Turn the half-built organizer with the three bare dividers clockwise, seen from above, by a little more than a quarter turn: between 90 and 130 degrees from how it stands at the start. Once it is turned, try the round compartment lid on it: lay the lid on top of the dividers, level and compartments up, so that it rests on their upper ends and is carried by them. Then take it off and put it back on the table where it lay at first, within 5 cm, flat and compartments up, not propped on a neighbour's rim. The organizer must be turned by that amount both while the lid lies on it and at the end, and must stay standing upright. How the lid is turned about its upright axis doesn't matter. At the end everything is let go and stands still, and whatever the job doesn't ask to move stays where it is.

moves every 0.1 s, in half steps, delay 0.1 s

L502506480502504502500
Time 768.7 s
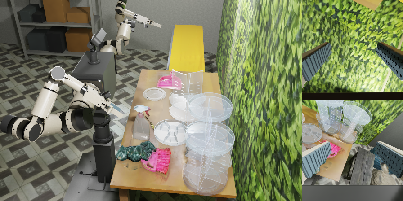C534 R470702518579561495519467407076e379698487 L519700772594534490498533594077e441714828

L506510459506508503500
L510518437509514507500
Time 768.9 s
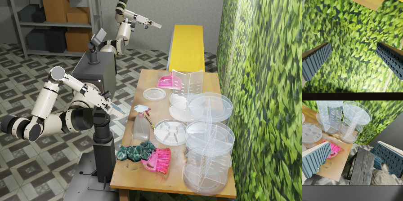C534 R470702518579561495519467407076e379698487 L519701769593535488500532595077e441712828

L512524418511518507500
L516528400515522509493
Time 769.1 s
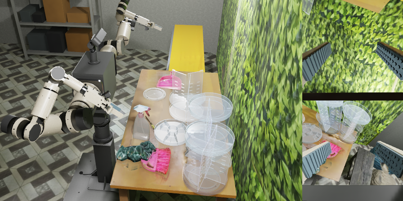C534 R470702518579561495519467407076e379698487 L521703758591538482507528596077e442706825

L516532386517524510493
L516534384519526510492e541436453
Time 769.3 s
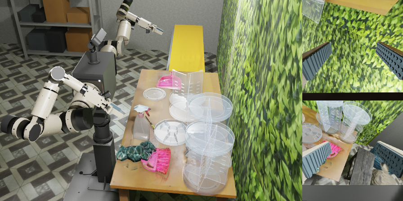C534 R470702518579561495519467407076e379698487 L522705749588541478513524596074e444701823

L518534382519526508500e551442446
L518536380519528508495
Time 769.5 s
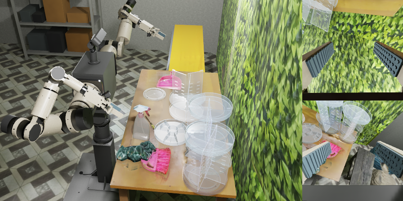C534 R470702518579561495519467407076e379698487 L524709736585545472522518596069e448694817

L516536382519528508500
L518534382517528506494
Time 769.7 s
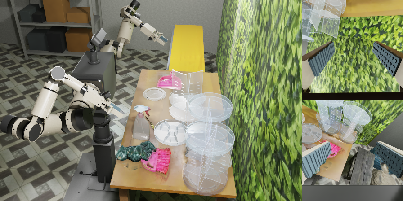C534 R470702518579561495519467407076e379698487 L526712723580550466532512594067e453688811

L518534382519528506500
L516536382519528506495
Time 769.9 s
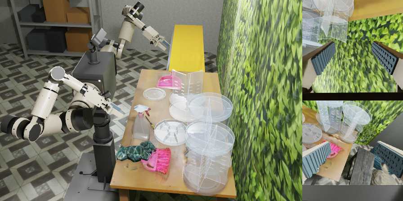C534 R470702518579561495519467407076e379698487 L528715710575554461542506591064e458682803

L516536384519528504500
L513530396517526504500
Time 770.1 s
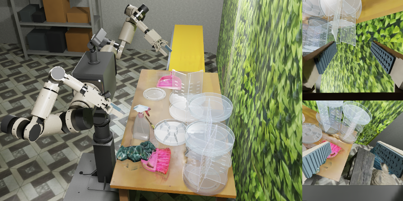C534 R470702518579561495519467407076e379698487 L530720694568559457554500584061e465678792

L513526408515522505500
L509522431510516503500
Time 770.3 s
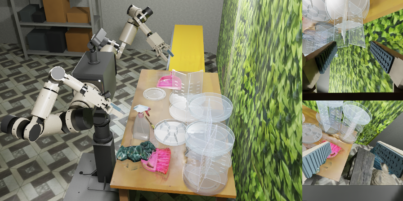C534 R470702518579561495519467407076e379698487 L531722686565561455559497581061e468677786

L507518449508514501500
L503508474504508500500
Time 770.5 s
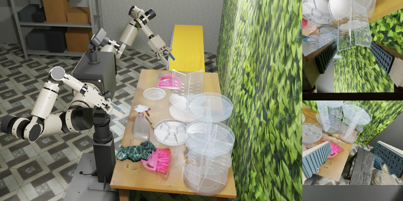C534 R470702518579561495519467407076e379698487 L532724680562564453564495577061e471677780

L499502494
L500500500
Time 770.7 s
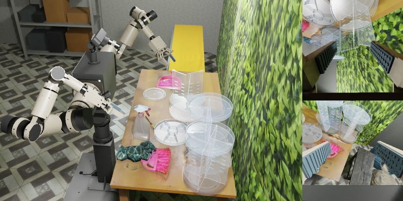C534 R470702518579561495519467407076e379698487 L532724678561564453566494575061e473677778

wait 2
L511514491500500500491
L524526483500498500491
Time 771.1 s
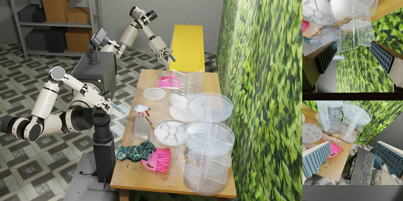C534 R470702518579561495519467407076e379698487 L533725677561564453566494575060e473677778

L538542476500498502486
L547552469500500502491
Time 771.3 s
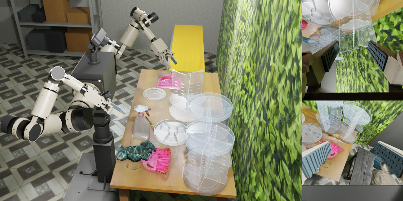C534 R470702518579561495519467407076e379698487 L536728675561564453565494576052e475678775

L543554469500500500489
L538550474500500500493
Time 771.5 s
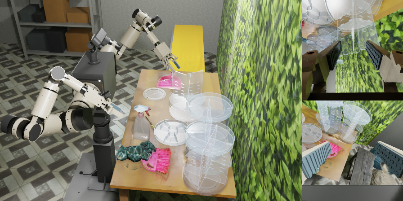C534 R470702518579561495519467407076e379698487 L541733671561564453565494576044e479680772

L526536481500500502493
L515526488
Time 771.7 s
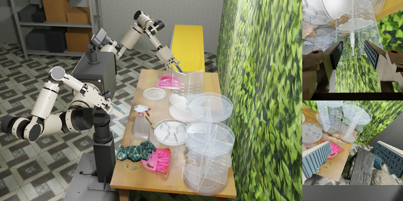C534 R470702518579561495519467407076e379698487 L545738669561564453565494576039e481682769

L508512495
L502504498
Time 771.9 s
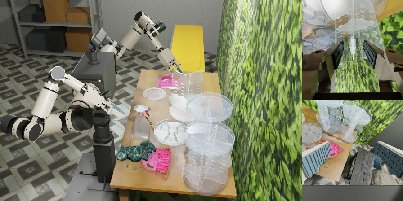C534 R470702518579561495519467407076e379698487 L546740668560564453565495576037e482683767

hold
hold
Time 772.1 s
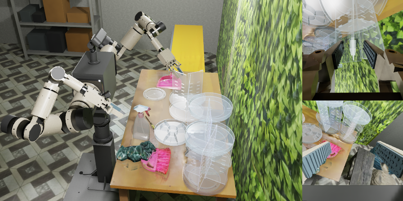C534 R470702518579561495519467407076e379698487 L546740668560564453565495576037e482683767

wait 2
L500500500500500500463
L500500500500500500463
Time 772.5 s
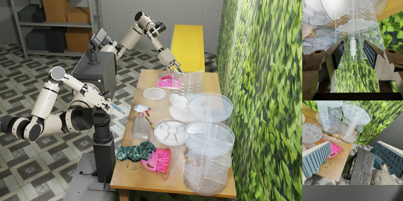C534 R470702518579561495519467407076e379698487 L546740668560564453565495576031e482683767

L500500500500500500475
L500500500500500500494
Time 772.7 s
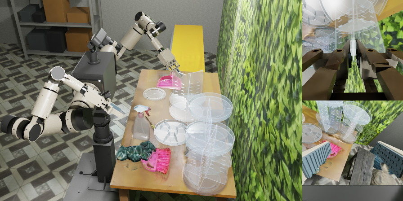C534 R470702518579561495519467407076e379698487 L546740668560564453565494576004e482683767

hold
hold
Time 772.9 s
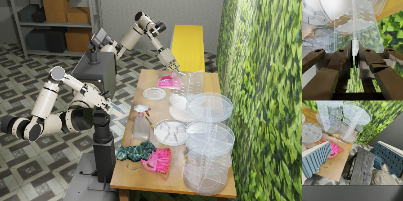C534 R470702518579561495519467407076e379698487 L546740668561564453565494576003e482683767

hold
L503498506500508498499
L505496510500518498499
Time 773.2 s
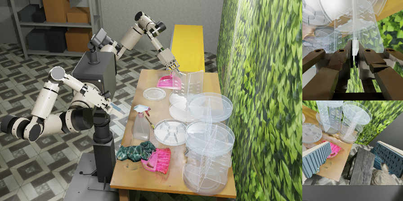C534 R470702518579561495519467407076e379698487 L546740668560564451567494574003e483684769

L507498513500528500499
L508498515500534500499
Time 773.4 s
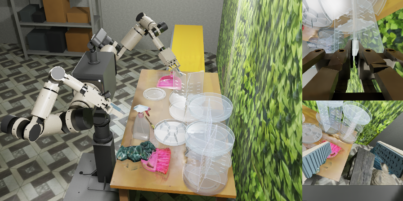C534 R470702518579561495519467407076e379698487 L547740669556564447572494569003e485688773

L510500515500536500499
L512500515500536500499
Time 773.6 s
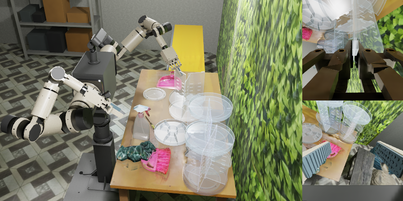C534 R470702518579561495519467407076e379698487 L548740671546564439583493555003e489697779

L514500515498536500499
L515500512498538500499
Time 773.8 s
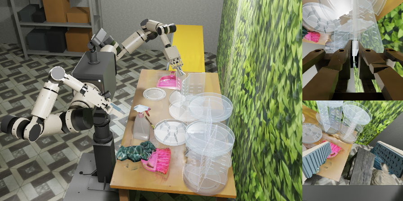C534 R470702518579561495519467407076e379698487 L548740672539564434589493546003e492702781

L515500512498536500499
L515500510498536500499
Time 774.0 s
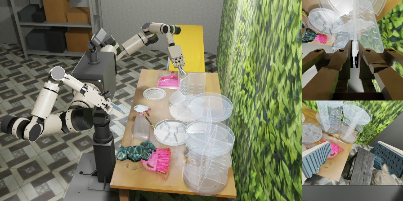C534 R470702518579561495519467407076e379698487 L550740674529564429594494533003e494709782

L513502507500530500499
L510502503500522500499
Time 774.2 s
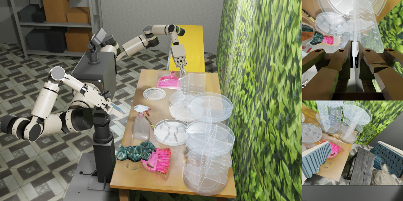C534 R470702518579561495519467407076e379698487 L551740675519564426598494520003e497713779

L506500501500512500499
hold
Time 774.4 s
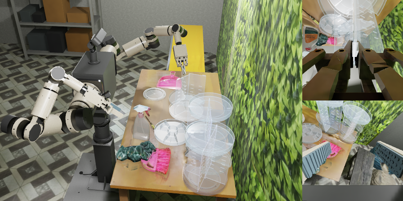C534 R470702518579561495519467407076e379698487 L552740675514564424599494514003e498714776

hold
hold
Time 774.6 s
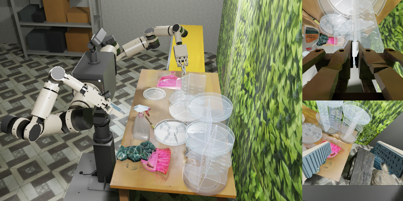C534 R470702518579561495519467407076e379698487 L552740675514564424599494513003e498714775

hold
L500500500500500498525
L500500500500500498525
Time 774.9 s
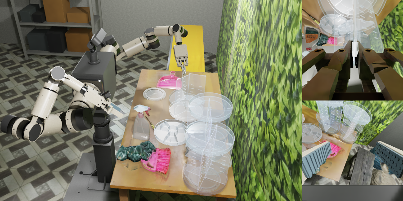C534 R470702518579561495519467407076e379698487 L552740675514564424599494513004e498714776

L500500500500500500519
hold
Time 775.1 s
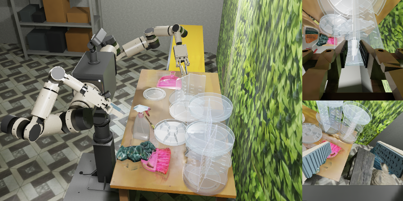C534 R470702518579561495519467407076e379698487 L552740675514564424599494513024e498714776

hold
hold
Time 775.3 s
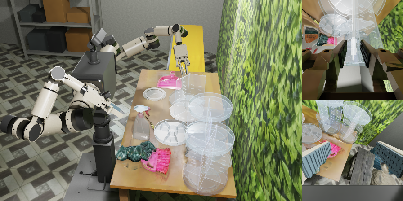C534 R470702518579561495519467407076e379698487 L552740675514564424599494513025e498714776

hold
L500482502496500500505
L500466502494500499505
L502450500490494497510
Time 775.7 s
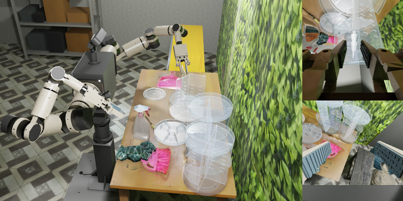C534 R470702518579561495519467407076e379698487 L552738675514563423599494513028e498714776

L504440500488490497508
L515452492490476501508
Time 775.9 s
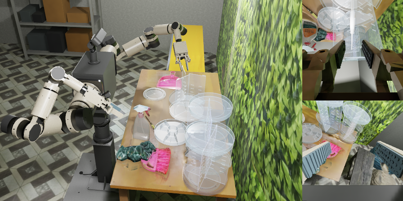C534 R470702518579561495519467407076e379698487 L553732675517559421598493516033e497713778

L524466483492462503500
L530484479496450502500
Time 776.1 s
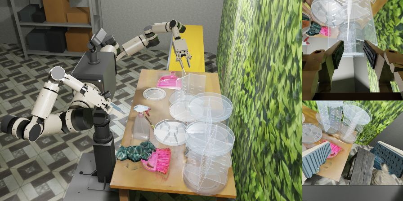C534 R470702518579561495519467407076e379698487 L555727674526556421596495528038e496710779

L534496474498442504500
L533498472498442504500
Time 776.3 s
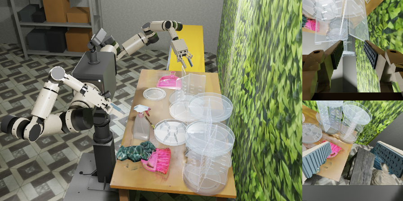C534 R470702518579561495519467407076e379698487 L559727671541556428588498548039e493704779

L535496470498440504500
L535498470498440502500
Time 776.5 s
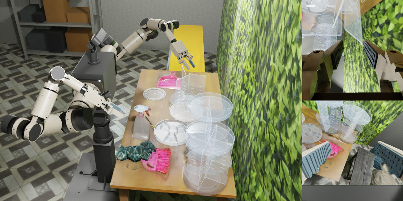C534 R470702518579561495519467407076e379698487 L563727668555556438574501567039e490695773

L535498472500442502500
L532508475500454502500
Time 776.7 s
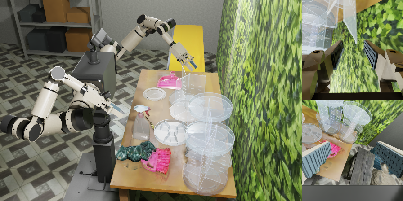C534 R470702518579561495519467407076e379698487 L567727665567557452557502582039e486686761

L530516477498464500500
L526528483498480500500
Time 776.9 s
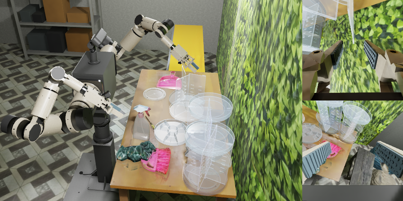C534 R470702518579561495519467407076e379698487 L570728663573557463543503590039e483682750

L521536486500492500500
L515534492
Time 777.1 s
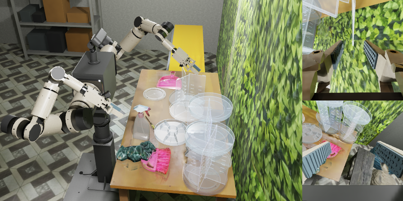C534 R470702518579561495519467407076e379698487 L573731661575557468537504593039e483683744

L512526495
L506512499
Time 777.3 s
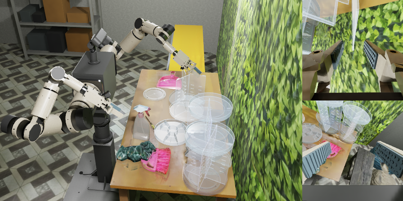C534 R470702518579561495519467407076e379698487 L574734660576557468536503593039e483684742

hold
hold
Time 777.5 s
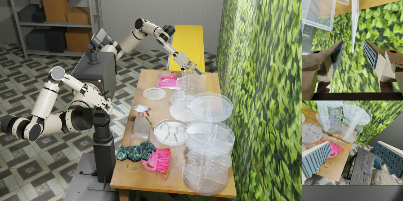C534 R470702518579561495519467407076e379698487 L575735660576557468536503593039e484685741

hold
L500500500500500500461
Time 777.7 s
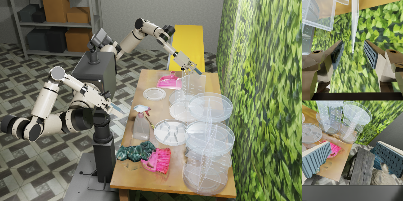C534 R470702518579561495519467407076e379698487 L575735660576557468536503593039e484685741

L500500500500500500461
L500500500500500500473
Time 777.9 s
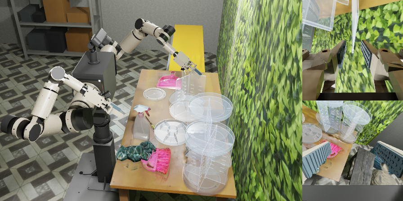C534 R470702518579561495519467407076e379698487 L575735660576557468536504593019e484685741

L500500500500500500492
hold
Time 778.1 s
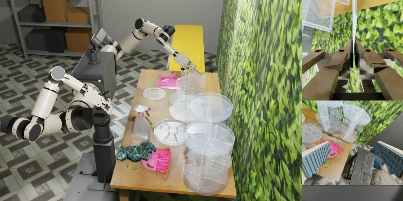C534 R470702518579561495519467407076e379698487 L575735660576557468536504593003e484685741

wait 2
L499500494500510500499
L497498490500520500499
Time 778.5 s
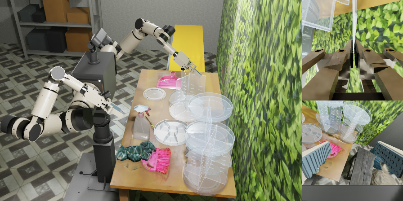C534 R470702518579561495519467407076e379698487 L575735660575557467538503593003e484685742

L493498489498532500499
L490500485498540500499
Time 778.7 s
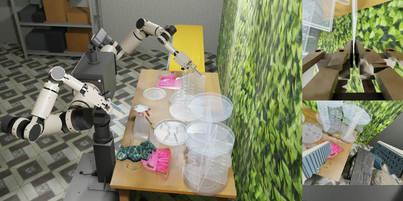C534 R470702518579561495519467407076e379698487 L574735659572557460547503588003e487688747

L488502485498540500499
L487500487498540500499
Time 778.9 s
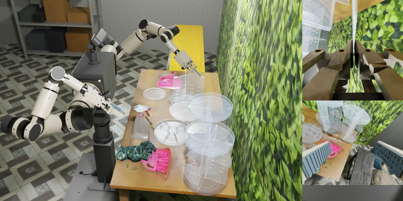C534 R470702518579561495519467407076e379698487 L573735657565557449560503580003e491693754

L487500487500540502499
L485502488500540502499
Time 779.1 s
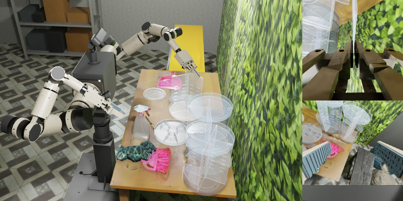C534 R470702518579561495519467407076e379698487 L571735655556557440572503569003e495699758

L483502488498542500499
L483500490498542500499
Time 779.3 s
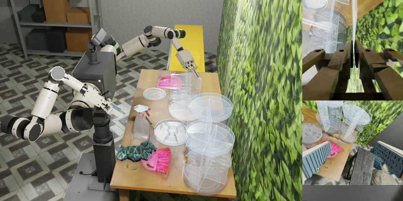C534 R470702518579561495519467407076e379698487 L569735654545557432582503557003e498706759

L479500492498540502499
L479500492498540502499
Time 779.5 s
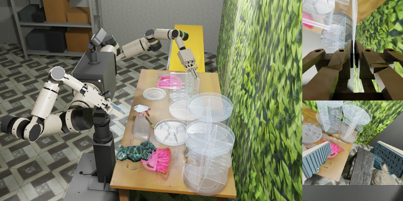C534 R470702518579561495519467407076e379698487 L567735653533557425590503543003e500712757

L483502494498532500499
L487502493500524500499
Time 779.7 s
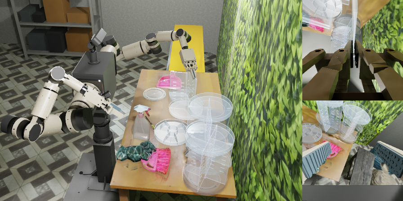C534 R470702518579561495519467407076e379698487 L565735653522557421596504529003e501716750

L494502497500512500499
L500502496e499504490
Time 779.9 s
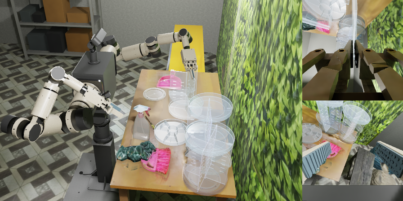C534 R470702518579561495519467407076e379698487 L564735652516557419598504522003e500718743

hold
hold
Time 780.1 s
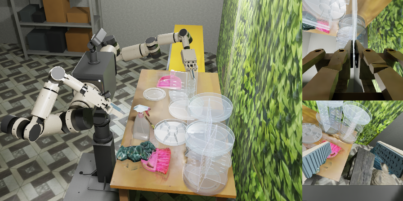C534 R470702518579561495519467407076e379698487 L564735652516557419598504522003e500718743

hold
hold
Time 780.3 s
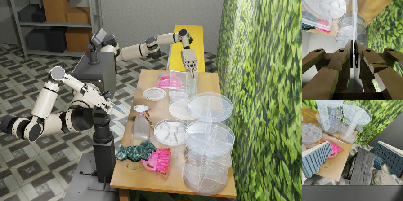C534 R470702518579561495519467407076e379698487 L564735652516557419598504521003e500719742

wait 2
L500500500500500500525
L500500500500500500525
L500500500500500500519
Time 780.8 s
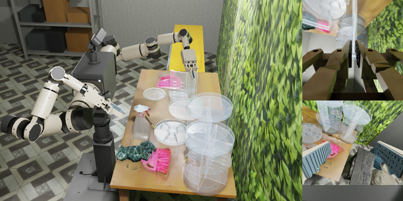C534 R470702518579561495519467407076e379698487 L564735652516557419598504522014e500719742

hold
hold
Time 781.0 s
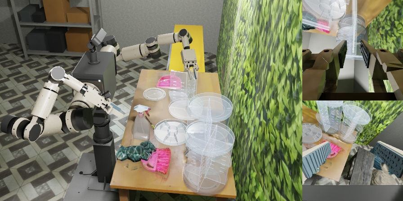C534 R470702518579561495519467407076e379698487 L564735652516557419598504522025e500719742

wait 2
L498486500496500498506
L494472501492500499506
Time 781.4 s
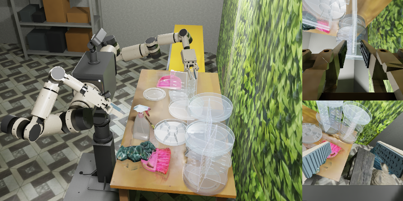C534 R470702518579561495519467407076e379698487 L564735652516556419598504521026e500718743

L479464496492498499511
L465464488494494497508
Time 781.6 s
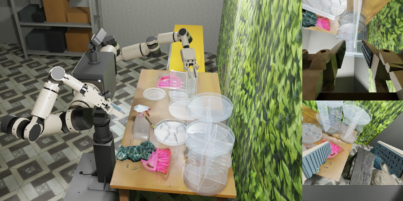C534 R470702518579561495519467407076e379698487 L562732652516554417597504522031e501717748

L439470476500490498509
L420478466504488500505
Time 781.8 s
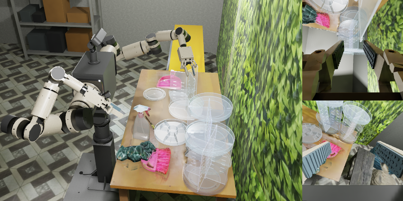C534 R470702518579561495519467407076e379698487 L558728649519552417597504525037e500714755

L407490457508488499505
L401500454510486499500
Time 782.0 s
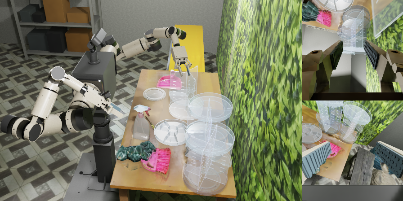C534 R470702518579561495519467407076e379698487 L548727645523554419595504530041e499709759

L411518457512484501500
L422534462512486501500
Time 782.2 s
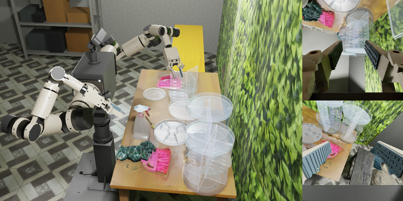C534 R470702518579561495519467407076e379698487 L536728639529558424593503538042e495700759

L439560470510488501505
L452584479510488501505
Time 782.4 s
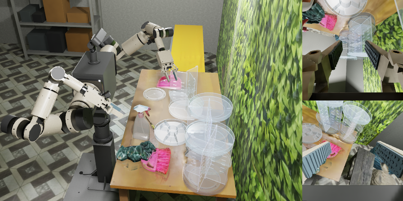C534 R470702518579561495519467407076e379698487 L530733636532560427591502541043e493695756

L464600484510488501507
L470608487508490501500
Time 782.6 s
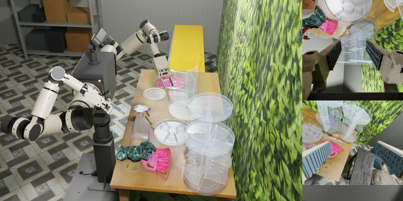C534 R470702518579561495519467407076e379698487 L526742634535563431589502546047e491692753

L473614489508490503505
L473614489508488503500
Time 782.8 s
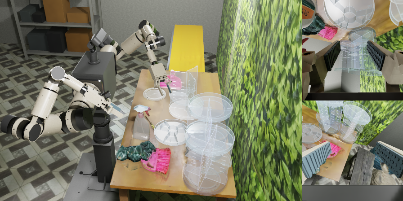C534 R470702518579561495519467407076e379698487 L523754633537565434587501550050e489691748

L475604489508490503500
L477594492508492503500
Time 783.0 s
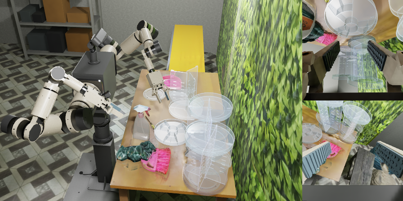C534 R470702518579561495519467407076e379698487 L520766631539568437584501554051e487689741

L483570494506494501500
L487552495504496500500
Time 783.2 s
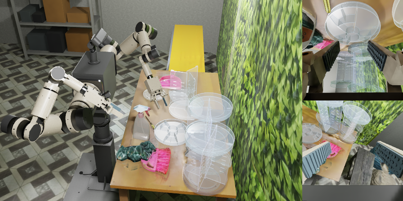C534 R470702518579561495519467407076e379698487 L518775630540570440583501556052e484689734

L494526497
L498506500
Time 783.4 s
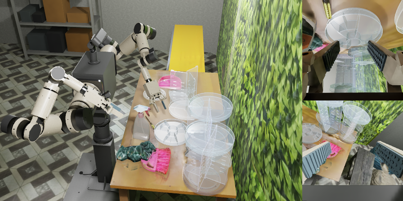C534 R470702518579561495519467407076e379698487 L517780630541570442582500557052e482688730

hold
Le506506503
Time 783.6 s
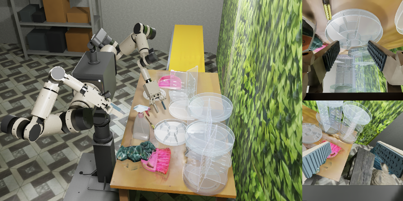C534 R470702518579561495519467407076e379698487 L517780630541570442582500557052e482689730

Le506506503
hold
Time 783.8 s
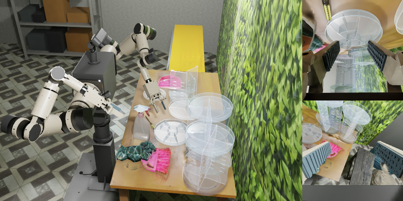C534 R470702518579561495519467407076e379698487 L516780630541570442582500557052e482689730

hold
hold
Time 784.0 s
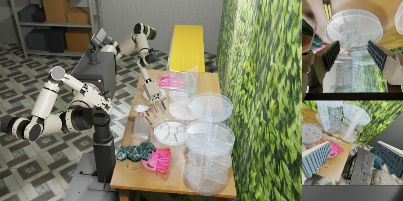C534 R470702518579561495519467407076e379698487 L516780630541570442582500557052e483689730

hold
L509512491500500500496
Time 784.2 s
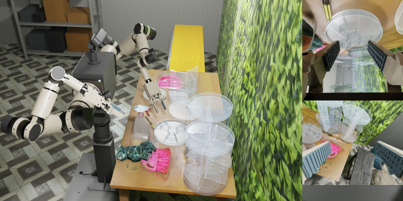C534 R470702518579561495519467407076e379698487 L517780630541570442582500557052e483689730

L518524480
L527540469502500502483
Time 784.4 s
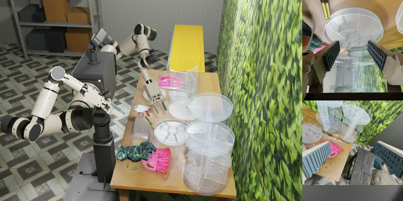C534 R470702518579561495519467407076e379698487 L519782628541570442582500557050e484693728

L534550462502498502485
L529552465500498502482
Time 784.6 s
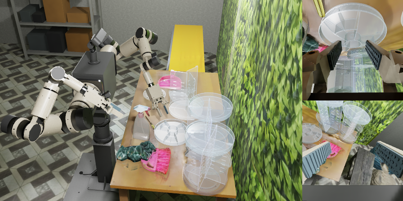C534 R470702518579561495519467407076e379698487 L522786625541571442582500558040e486697726

L523548469500500500490
L516538478500500500493
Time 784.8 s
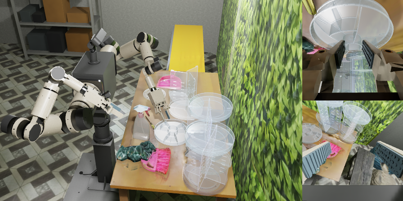C534 R470702518579561495519467407076e379698487 L525791621541571442582500558030e488703722

L510530485
L509522489e512532495
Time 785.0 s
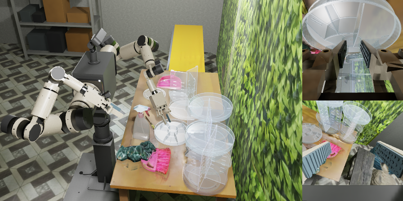C534 R470702518579561495519467407076e379698487 L526795619541571442582500558026e488707720

L505516491e510528499
L502508496
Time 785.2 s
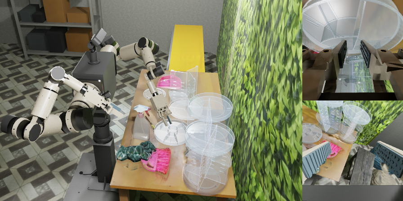C534 R470702518579561495519467407076e379698487 L527797618541571443582500558026e489710720

hold
hold
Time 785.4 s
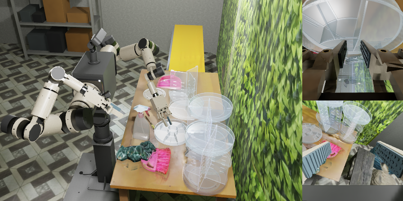C534 R470702518579561495519467407076e379698487 L527798617541571443581500558026e490711720

hold
L500502500500500500474
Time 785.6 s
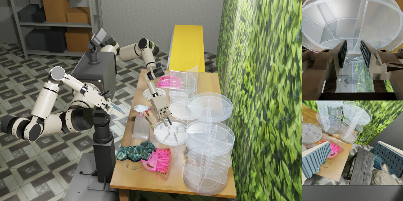C534 R470702518579561495519467407076e379698487 L527798617541571443582500558026e490711720

L500500500500500500474
L500500500500500500485
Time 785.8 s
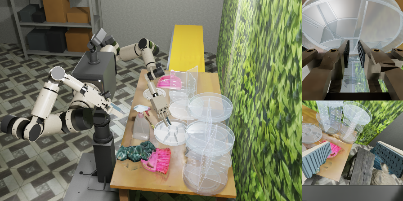C534 R470702518579561495519467407076e379698487 L527798617541571443582500558009e490711720

hold
hold
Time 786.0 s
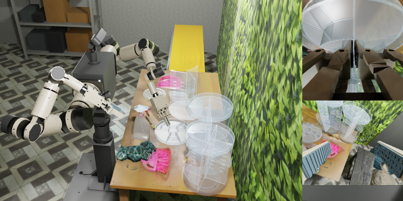C534 R470702518579561495519467407076e379698487 L527798617541571443582500558002e490711720

hold
L496494500
L494486503
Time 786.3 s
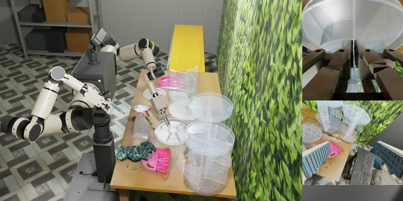C534 R470702518579561495519467407076e379698487 L527798617541571443582500558002e490711720

L492476505
L491470507
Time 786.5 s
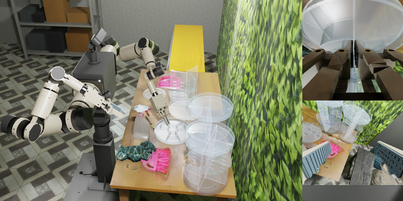C534 R470702518579561495519467407076e379698487 L526796618541571443582500558002e489709720

L489456509
L489444511
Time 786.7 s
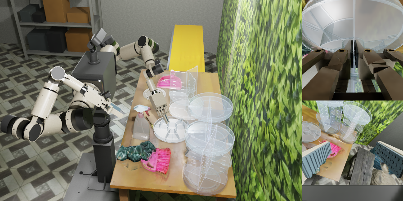C534 R470702518579561495519467407076e379698487 L525792619541571443582500558002e489706722

L491434513e502470534
L491426515e502470538
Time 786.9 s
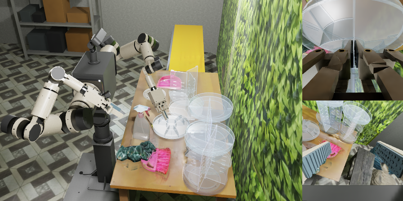C534 R470702518579561495519467407076e379698487 L524786620541571443581500558002e489703724

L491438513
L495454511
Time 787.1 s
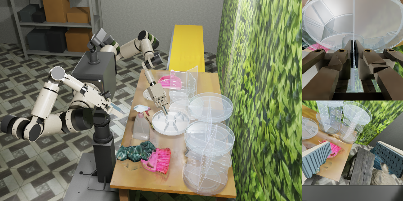C534 R470702518579561495519467407076e379698487 L523779622541571443581500558001e489700728

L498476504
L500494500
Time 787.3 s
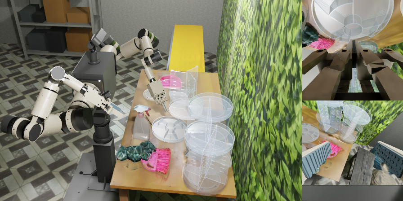C534 R470702518579561495519467407076e379698487 L523775623541571443581500558000e489698729

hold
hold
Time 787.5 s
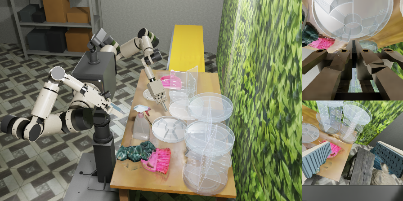C534 R470702518579561495519467407076e379698487 L523774623541571443581500558000e489698730

L498516504498502502514
L497534508498500504509
L497554512501498506518
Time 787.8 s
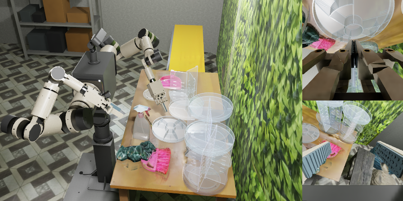C534 R470702518579561495519467407076e379698487 L522777623540571442582501558005e489699730

L495564513501498508510
L499562506501498508513
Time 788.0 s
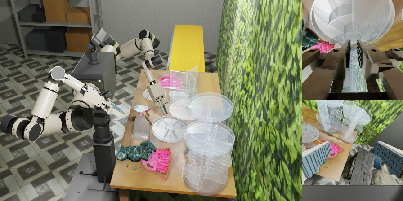C534 R470702518579561495519467407076e379698487 L522783624539572442581503558014e490701730

L504554500500500504507
L505540493
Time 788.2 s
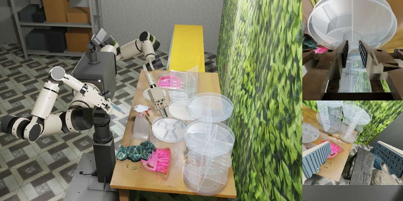C534 R470702518579561495519467407076e379698487 L522789625537573442581505559022e492704729

L507530489
L507522491
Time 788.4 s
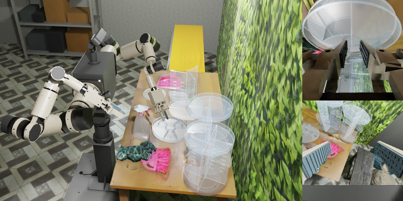C534 R470702518579561495519467407076e379698487 L523793624537573442581505558024e492706728

L505516493
L502508496
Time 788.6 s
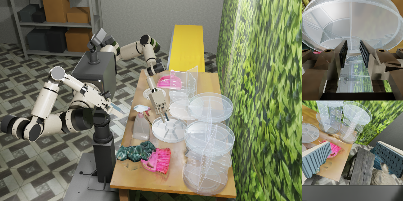C534 R470702518579561495519467407076e379698487 L524795623537573442581505559024e492708727

hold
hold
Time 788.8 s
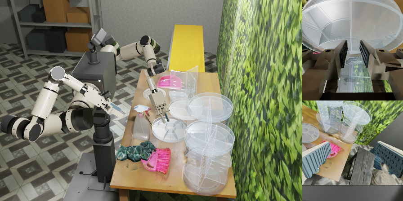C534 R470702518579561495519467407076e379698487 L524795623537573442581505558024e492709726

hold
L500500500500500500476
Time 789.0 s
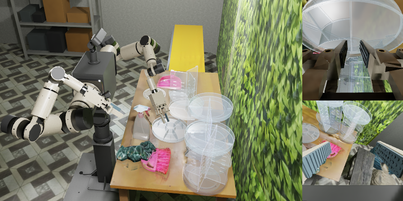C534 R470702518579561495519467407076e379698487 L524795623537573442581505558024e492709726

L500500500500500500476
L500500500500500500486
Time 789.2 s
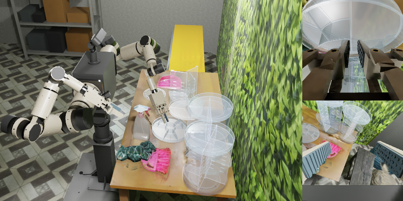C534 R470702518579561495519467407076e379698487 L524795623537573442581505558008e492709726

hold
hold
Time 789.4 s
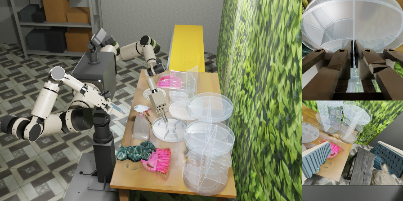C534 R470702518579561495519467407076e379698487 L524795623537573442581505558002e492709726

hold
L498492502
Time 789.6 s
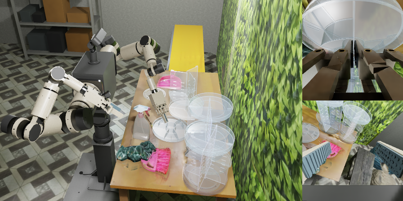C534 R470702518579561495519467407076e379698487 L524795623537573442581505558002e492709726

L496484504502500502499
L494468505
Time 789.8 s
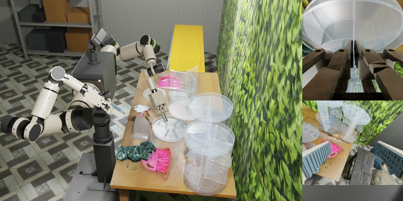C534 R470702518579561495519467407076e379698487 L523795623536573443581505558002e492708727

L492458505500498500499
L494438501499498494499
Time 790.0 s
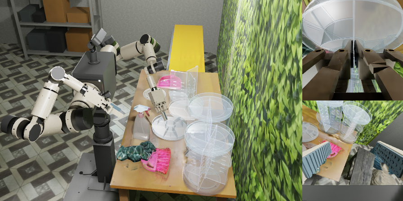C534 R470702518579561495519467407076e379698487 L523791624536574443581505559002e492706728

L498422496499500490499
L501430494499500492499
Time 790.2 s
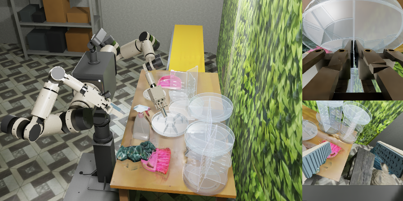C534 R470702518579561495519467407076e379698487 L522784624539573443581503559002e490702728

L501442494499500492499
L502468496
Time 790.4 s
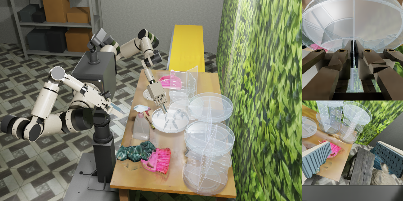C534 R470702518579561495519467407076e379698487 L522777623541572443581501559002e489699729

L500492500
hold
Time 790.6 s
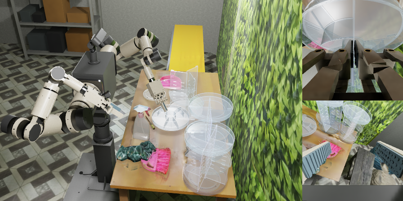C534 R470702518579561495519467407076e379698487 L522774623542571443581500559002e488697729

hold
hold
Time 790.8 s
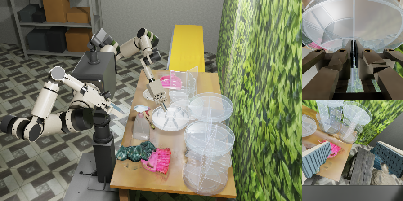C534 R470702518579561495519467407076e379698487 L522774623542571443581500559002e488697729

hold
L500478500
L500456500
L500426498
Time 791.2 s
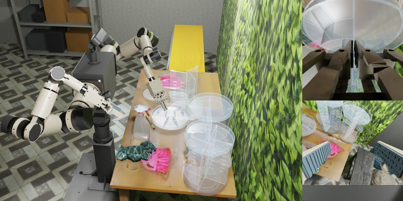C534 R470702518579561495519467407076e379698487 L522771623542571443581500559002e487696730

L500404498
L500390498
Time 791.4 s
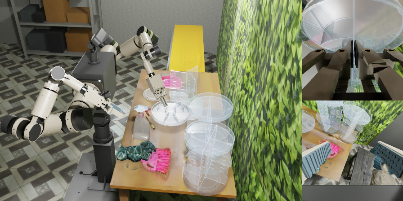C534 R470702518579561495519467407076e379698487 L522763623542571443581500559002e487694731

L500384498
L500382498
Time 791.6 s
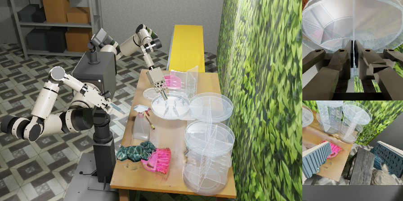C534 R470702518579561495519467407076e379698487 L522750623542571443581500559002e485691732

L500382498
L500386500
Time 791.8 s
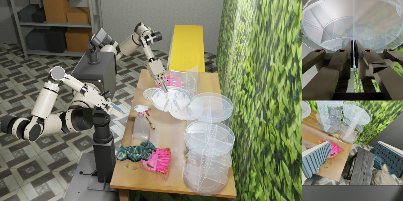C534 R470702518579561495519467407076e379698487 L522738623542571443581500559002e482688731

L500390504
L510412521498500500499
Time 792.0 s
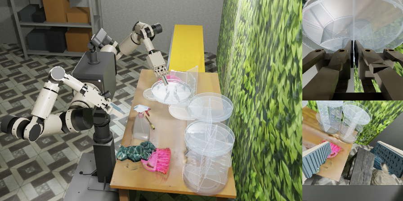C534 R470702518579561495519467407076e379698487 L522726624542571443581500559002e480686730

L520432538
L535462567496500500499
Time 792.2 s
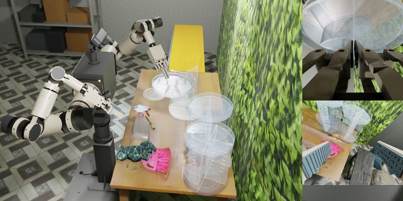C534 R470702518579561495519467407076e379698487 L524717627541571443581500559002e479685731

L545488586
L550502597
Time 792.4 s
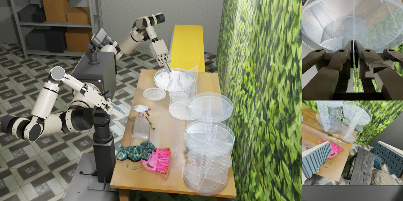C534 R470702518579561495519467407076e379698487 L528714634541570442581501559002e481684737

L553506601498500502499
L553510601496498502499
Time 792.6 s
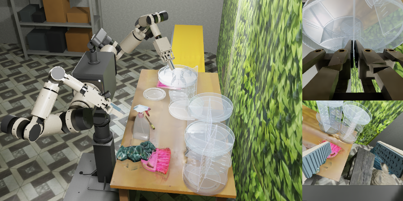C534 R470702518579561495519467407076e379698487 L533714645541570442581502559002e484685747

L551512599
L546514592
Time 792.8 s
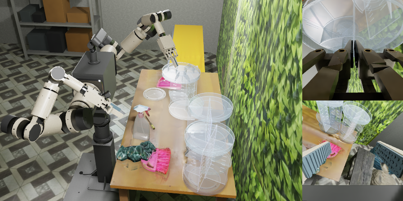C534 R470702518579561495519467407076e379698487 L539716656541570441580503560002e487687757

L543518584
L537522571
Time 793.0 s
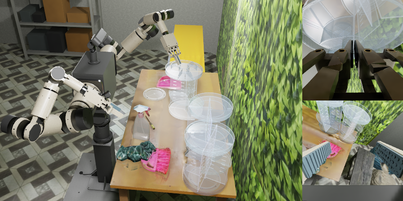C534 R470702518579561495519467407076e379698487 L544717666541570441580503560002e488690765

L532524559
L523522544
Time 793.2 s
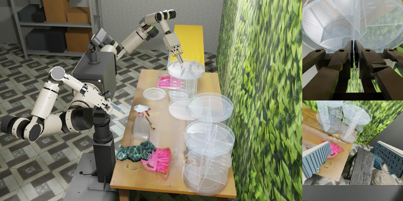C534 R470702518579561495519467407076e379698487 L548720673541570441580503560002e490693770

L515522531
L508518515
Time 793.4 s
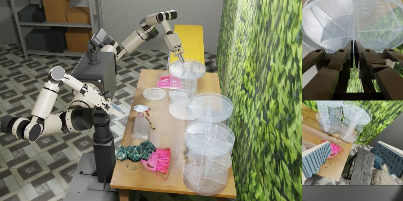C534 R470702518579561495519467407076e379698487 L550722677541570441580503560002e490695774

L502512504
L500506500
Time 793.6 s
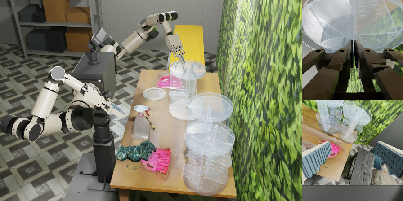C534 R470702518579561495519467407076e379698487 L550724678541570441580503560002e490696775

hold
hold
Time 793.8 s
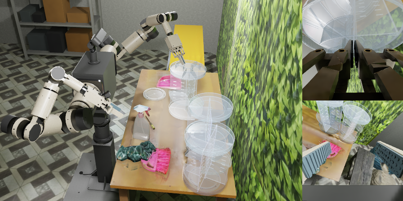C534 R470702518579561495519467407076e379698487 L550724678541570441580503560002e491697776

hold
L500502500
L500504500
L500504500
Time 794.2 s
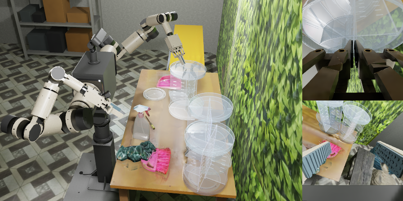C534 R470702518579561495519467407076e379698487 L550724678541570441580503560002e491697776

hold
L500504500
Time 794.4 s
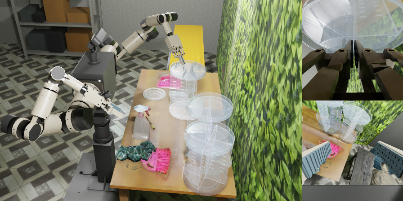C534 R470702518579561495519467407076e379698487 L550725678541570441580503560002e491697776

L500506500
L500500500
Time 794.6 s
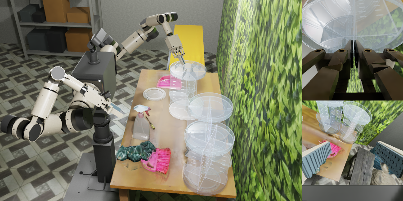C534 R470702518579561495519467407076e379698487 L551725678541569441580503560002e491697776

L500500500
hold
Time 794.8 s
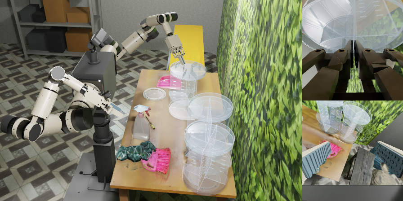C534 R470702518579561495519467407076e379698487 L551725678541569441580503560002e491697776

hold
L500502500500500500517
L500500500500500500517
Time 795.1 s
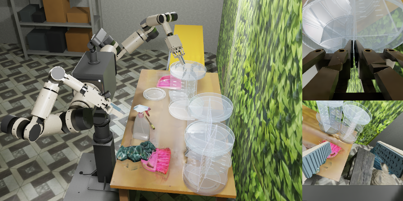C534 R470702518579561495519467407076e379698487 L550725678541569441580503560003e491697776

L500500500500500500513
hold
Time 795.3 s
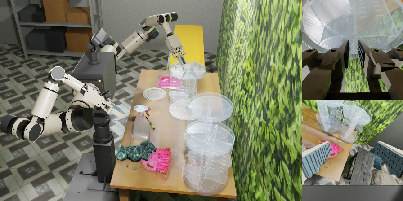C534 R470702518579561495519467407076e379698487 L550725678541569441580503560016e491697776

hold
hold
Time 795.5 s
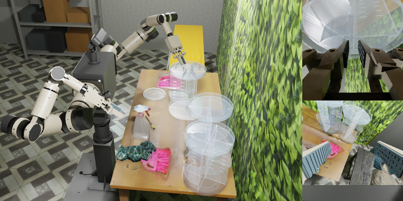C534 R470702518579561495519467407076e379698487 L550725678541569441580503560017e491697776

hold
L498492504
L495486507
L493476511
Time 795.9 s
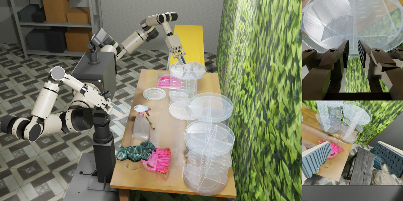C534 R470702518579561495519467407076e379698487 L550724679541570441580503560017e490697776

L491470513
L493474511500500500505
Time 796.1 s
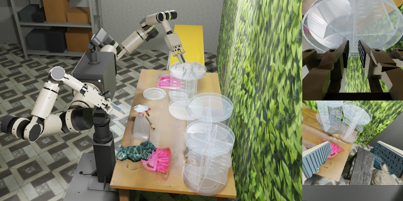C534 R470702518579561495519467407076e379698487 L549722680541570441580503560017e490696776

L495480509500500500505
L496488504
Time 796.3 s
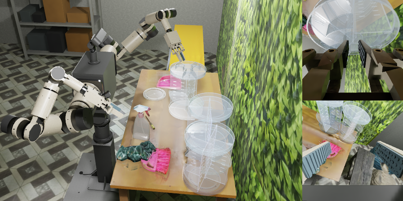C534 R470702518579561495519467407076e379698487 L549719681541570441580504560019e489695777

L498496502
hold
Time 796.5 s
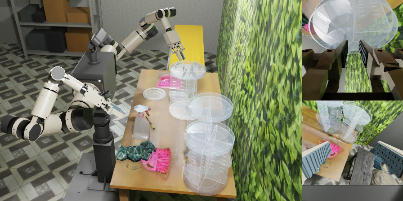C534 R470702518579561495519467407076e379698487 L548718681541570441580503560021e489694777

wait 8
L504508496
L505514491
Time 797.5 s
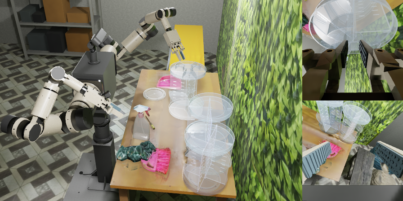C534 R470702518579561495519467407076e379698487 L548718681541570441580503560021e489694777

L507524489
L509530487
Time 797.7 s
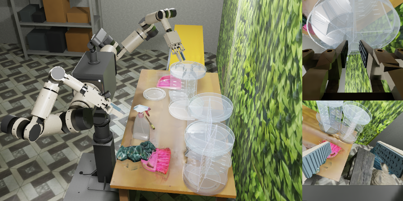C534 R470702518579561495519467407076e379698487 L549720680541569441580503560021e489695777

L509526489
L507522491500500500500
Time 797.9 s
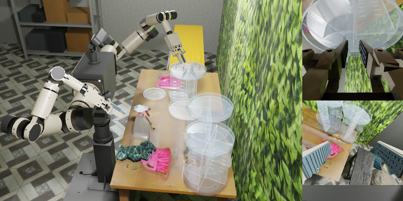C534 R470702518579561495519467407076e379698487 L550723679541569441580503560021e490696776

L504512496
hold
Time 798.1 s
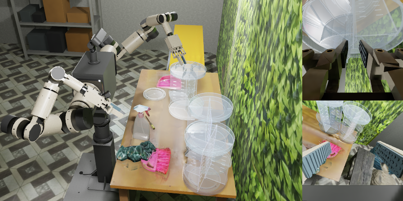C534 R470702518579561495519467407076e379698487 L551725678541569441580503560021e491697776

hold
hold
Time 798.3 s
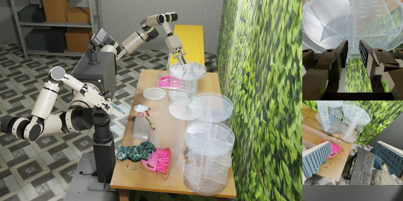C534 R470702518579561495519467407076e379698487 L551725678541569441580503560021e491697776

L500500500500500500479
L500500500500500500479
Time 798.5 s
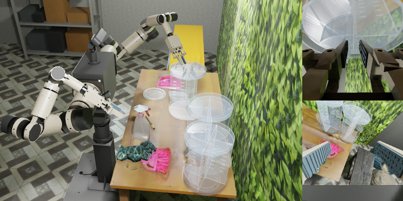C534 R470702518579561495519467407076e379698487 L551725678541569441580503560017e491697776

L500500500500500500488
hold
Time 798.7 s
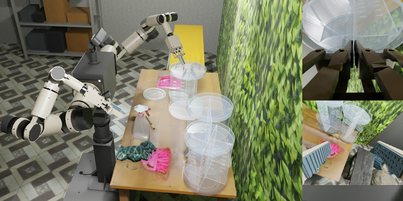C534 R470702518579561495519467407076e379698487 L551725678541569441580503560002e491697776

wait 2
L500490500
L500480500
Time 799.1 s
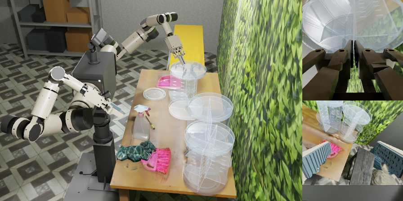C534 R470702518579561495519467407076e379698487 L551725678541569441580503560002e491697776

L500466500
L500458500
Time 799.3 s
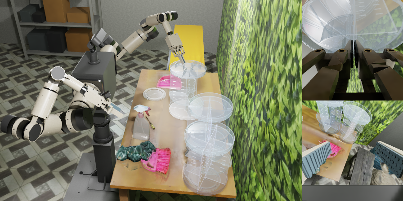C534 R470702518579561495519467407076e379698487 L551722678541570441580503560002e490696775

L500464500
L500472500
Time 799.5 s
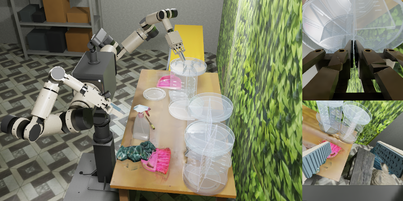C534 R470702518579561495519467407076e379698487 L551718678541570441580503560002e490694773

L500486498
L500496498
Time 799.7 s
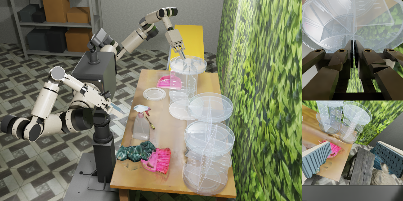C534 R470702518579561495519467407076e379698487 L551715678541569441580503560002e489693772

hold
hold
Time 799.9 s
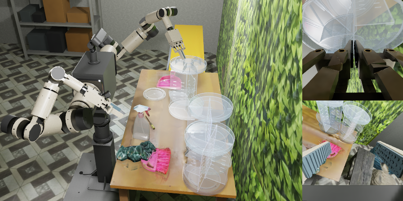C534 R470702518579561495519467407076e379698487 L551715678541569441580503560002e489693772

L488498479
L477498456502498500499
L462496427502496500499
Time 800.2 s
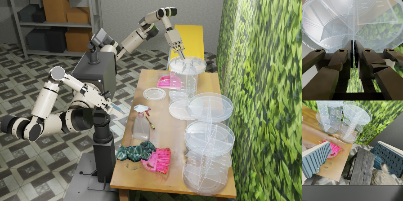C534 R470702518579561495519467407076e379698487 L549715675541570441580503560002e489692770

L452494406502496500499
L445496397504496500499
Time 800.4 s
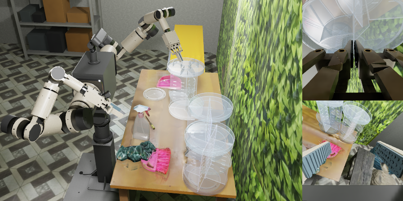C534 R470702518579561495519467407076e379698487 L544715666542570442579503561002e487689763

L442496391502496500499
L442494391502496498499
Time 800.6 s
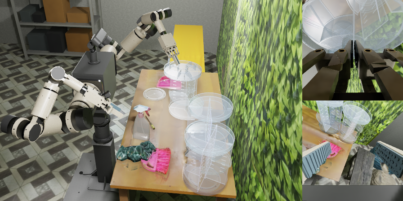C534 R470702518579561495519467407076e379698487 L538714655543571444578502563002e485685754

L444494391504494498499
L447498395504494500499
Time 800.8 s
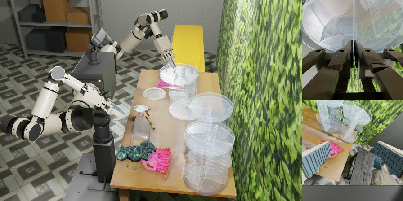C534 R470702518579561495519467407076e379698487 L532713643545571445577501564002e481683743

L447504397
L458532422502498500499
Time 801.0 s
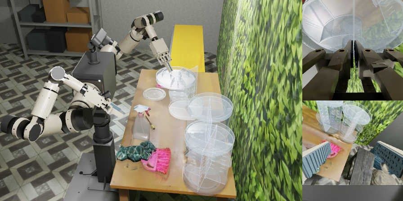C534 R470702518579561495519467407076e379698487 L527713632546571447575501566002e477683731

L470560445
L485590471500498500499
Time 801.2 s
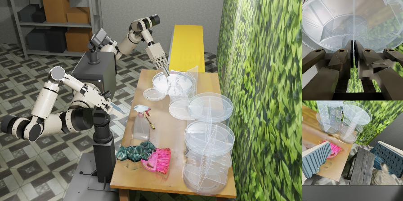C534 R470702518579561495519467407076e379698487 L523718624546571448575500566002e474684725

L495614492
L498620502
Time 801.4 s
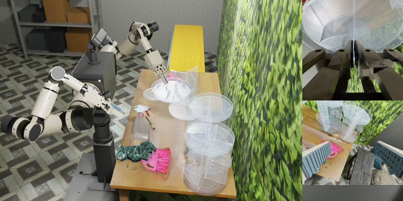C534 R470702518579561495519467407076e379698487 L522728622547571448574500567002e476685725

L498622502
L498624502
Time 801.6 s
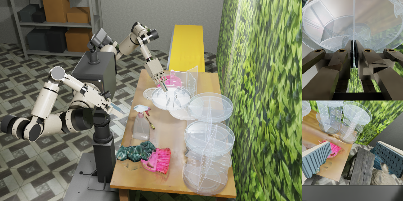C534 R470702518579561495519467407076e379698487 L522741622547571448574500567002e479687727

L500624502e511520489
L502620500e508522479
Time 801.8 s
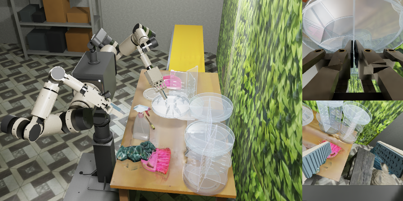C534 R470702518579561495519467407076e379698487 L522758621547571447574501567002e481690726

L504618498
L507610493
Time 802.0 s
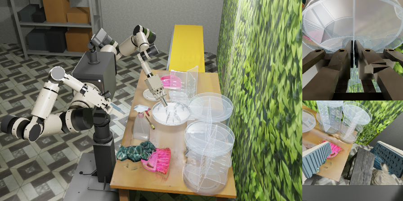C534 R470702518579561495519467407076e379698487 L522767621547571448574500567002e482692724

L511602489
L513588489
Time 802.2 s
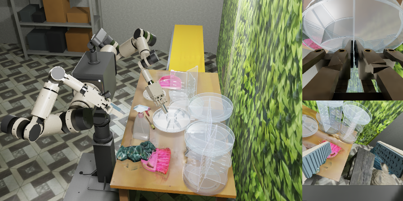C534 R470702518579561495519467407076e379698487 L523779620547571448574500567002e483696721

L511578489
L507560493
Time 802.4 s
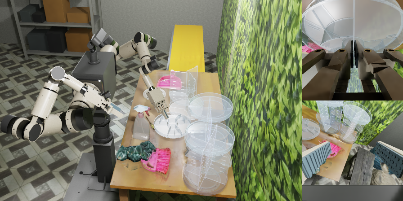C534 R470702518579561495519467407076e379698487 L525788619547571448574500567002e483701717

L502544498e511532489
L502526500e512526497
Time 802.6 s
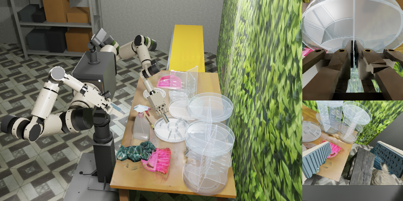C534 R470702518579561495519467407076e379698487 L526793618547571448574500567002e484704715

L498516498
L500506498
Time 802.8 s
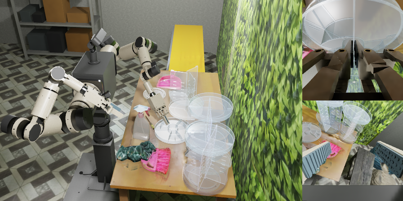C534 R470702518579561495519467407076e379698487 L526796618547572448574500567002e485706715

hold
hold
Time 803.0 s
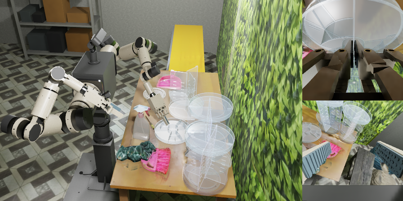C534 R470702518579561495519467407076e379698487 L526796618547571448574500567002e485707715

hold
L498502500
L498504500
L500504500
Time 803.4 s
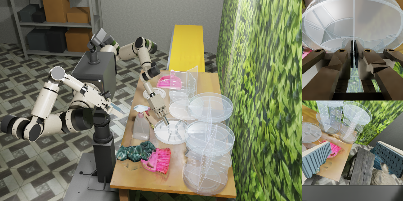C534 R470702518579561495519467407076e379698487 L525797618547572448574500567002e485707715

L500506500
L500506500
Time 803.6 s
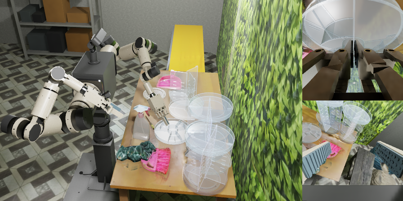C534 R470702518579561495519467407076e379698487 L525797618547572448574500567002e485707715

L500500500
L500500500
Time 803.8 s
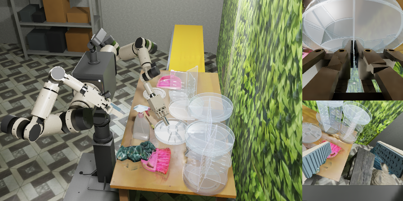C534 R470702518579561495519467407076e379698487 L526797618547571448574500567002e485707714

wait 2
L500500500500500500517
L500500500500500500517
L500502500500500500513
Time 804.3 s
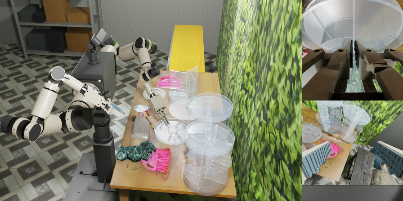C534 R470702518579561495519467407076e379698487 L526797618547571448574500567010e485707714

hold
hold
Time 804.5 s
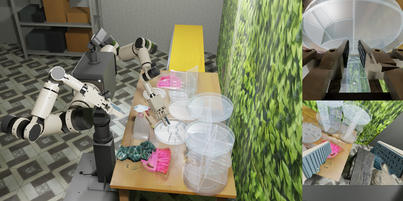C534 R470702518579561495519467407076e379698487 L526797618547572448574500567017e485707714

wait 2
L494488505
L489474511
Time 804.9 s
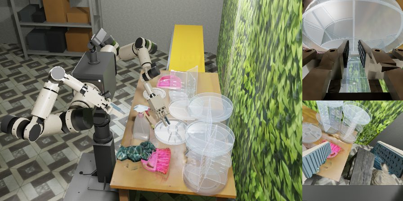C534 R470702518579561495519467407076e379698487 L525797618547572448574500567017e485707715

L484456520500500500507
L479444526500500500507
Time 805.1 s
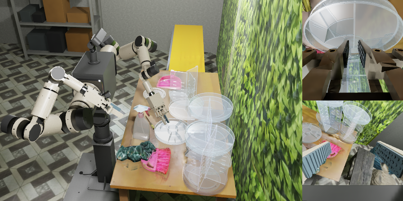C534 R470702518579561495519467407076e379698487 L524794620547572448574500567018e484703716

L471432533500500498517
L466424538500500498513e493448549
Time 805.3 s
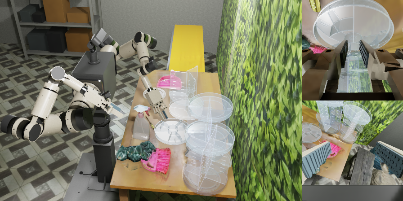C534 R470702518579561495519467407076e379698487 L521787623547572448574500567025e483698720

L466422538500500500522e496452555
L464424538498500500515
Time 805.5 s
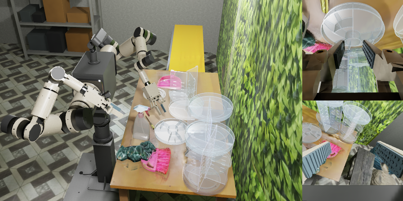C534 R470702518579561495519467407076e379698487 L517779627547572448574500567037e482692725

L473438533500502498516
L480452524500500500509
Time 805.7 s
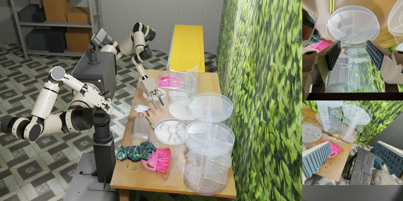C534 R470702518579561495519467407076e379698487 L513772631547572448574500567049e481687730

L489476511500500500505
L498494502
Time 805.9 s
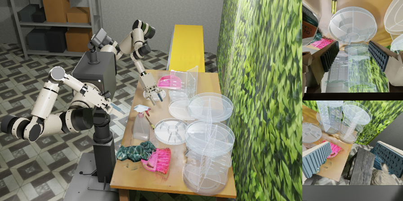C534 R470702518579561495519467407076e379698487 L512768633547572448574500567055e480685733

hold
hold
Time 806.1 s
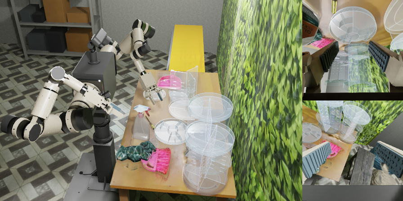C534 R470702518579561495519467407076e379698487 L511767634547571448574500567055e480684733

hold
hold
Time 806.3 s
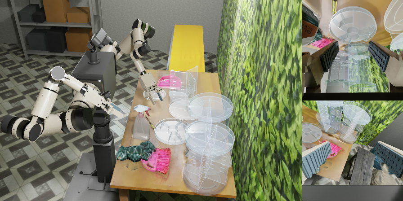C534 R470702518579561495519467407076e379698487 L511767634547571448574500567055e480684733

hold
hold
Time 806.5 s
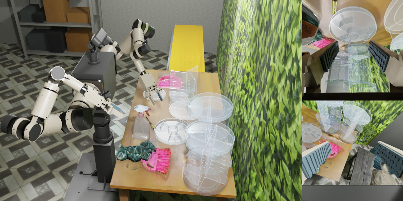C534 R470702518579561495519467407076e379698487 L511767634547571448574500567055e480684733

hold
hold
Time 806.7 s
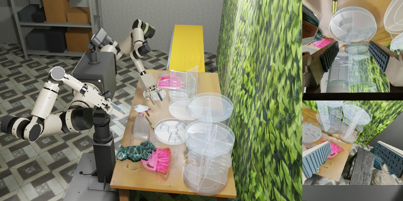C534 R470702518579561495519467407076e379698487 L511767634547571448574500567055e480684733

hold
hold
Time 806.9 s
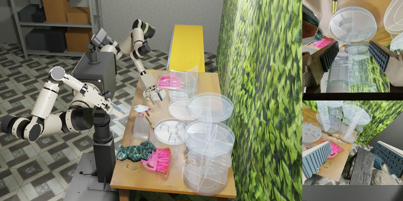C534 R470702518579561495519467407076e379698487 L511767634547571448574500567055e480684733

hold
hold
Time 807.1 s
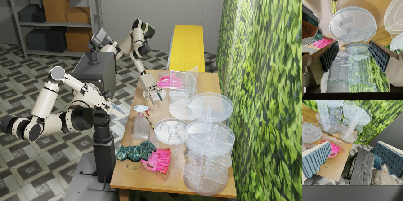C534 R470702518579561495519467407076e379698487 L511767634547571448574500567055e480684733

done
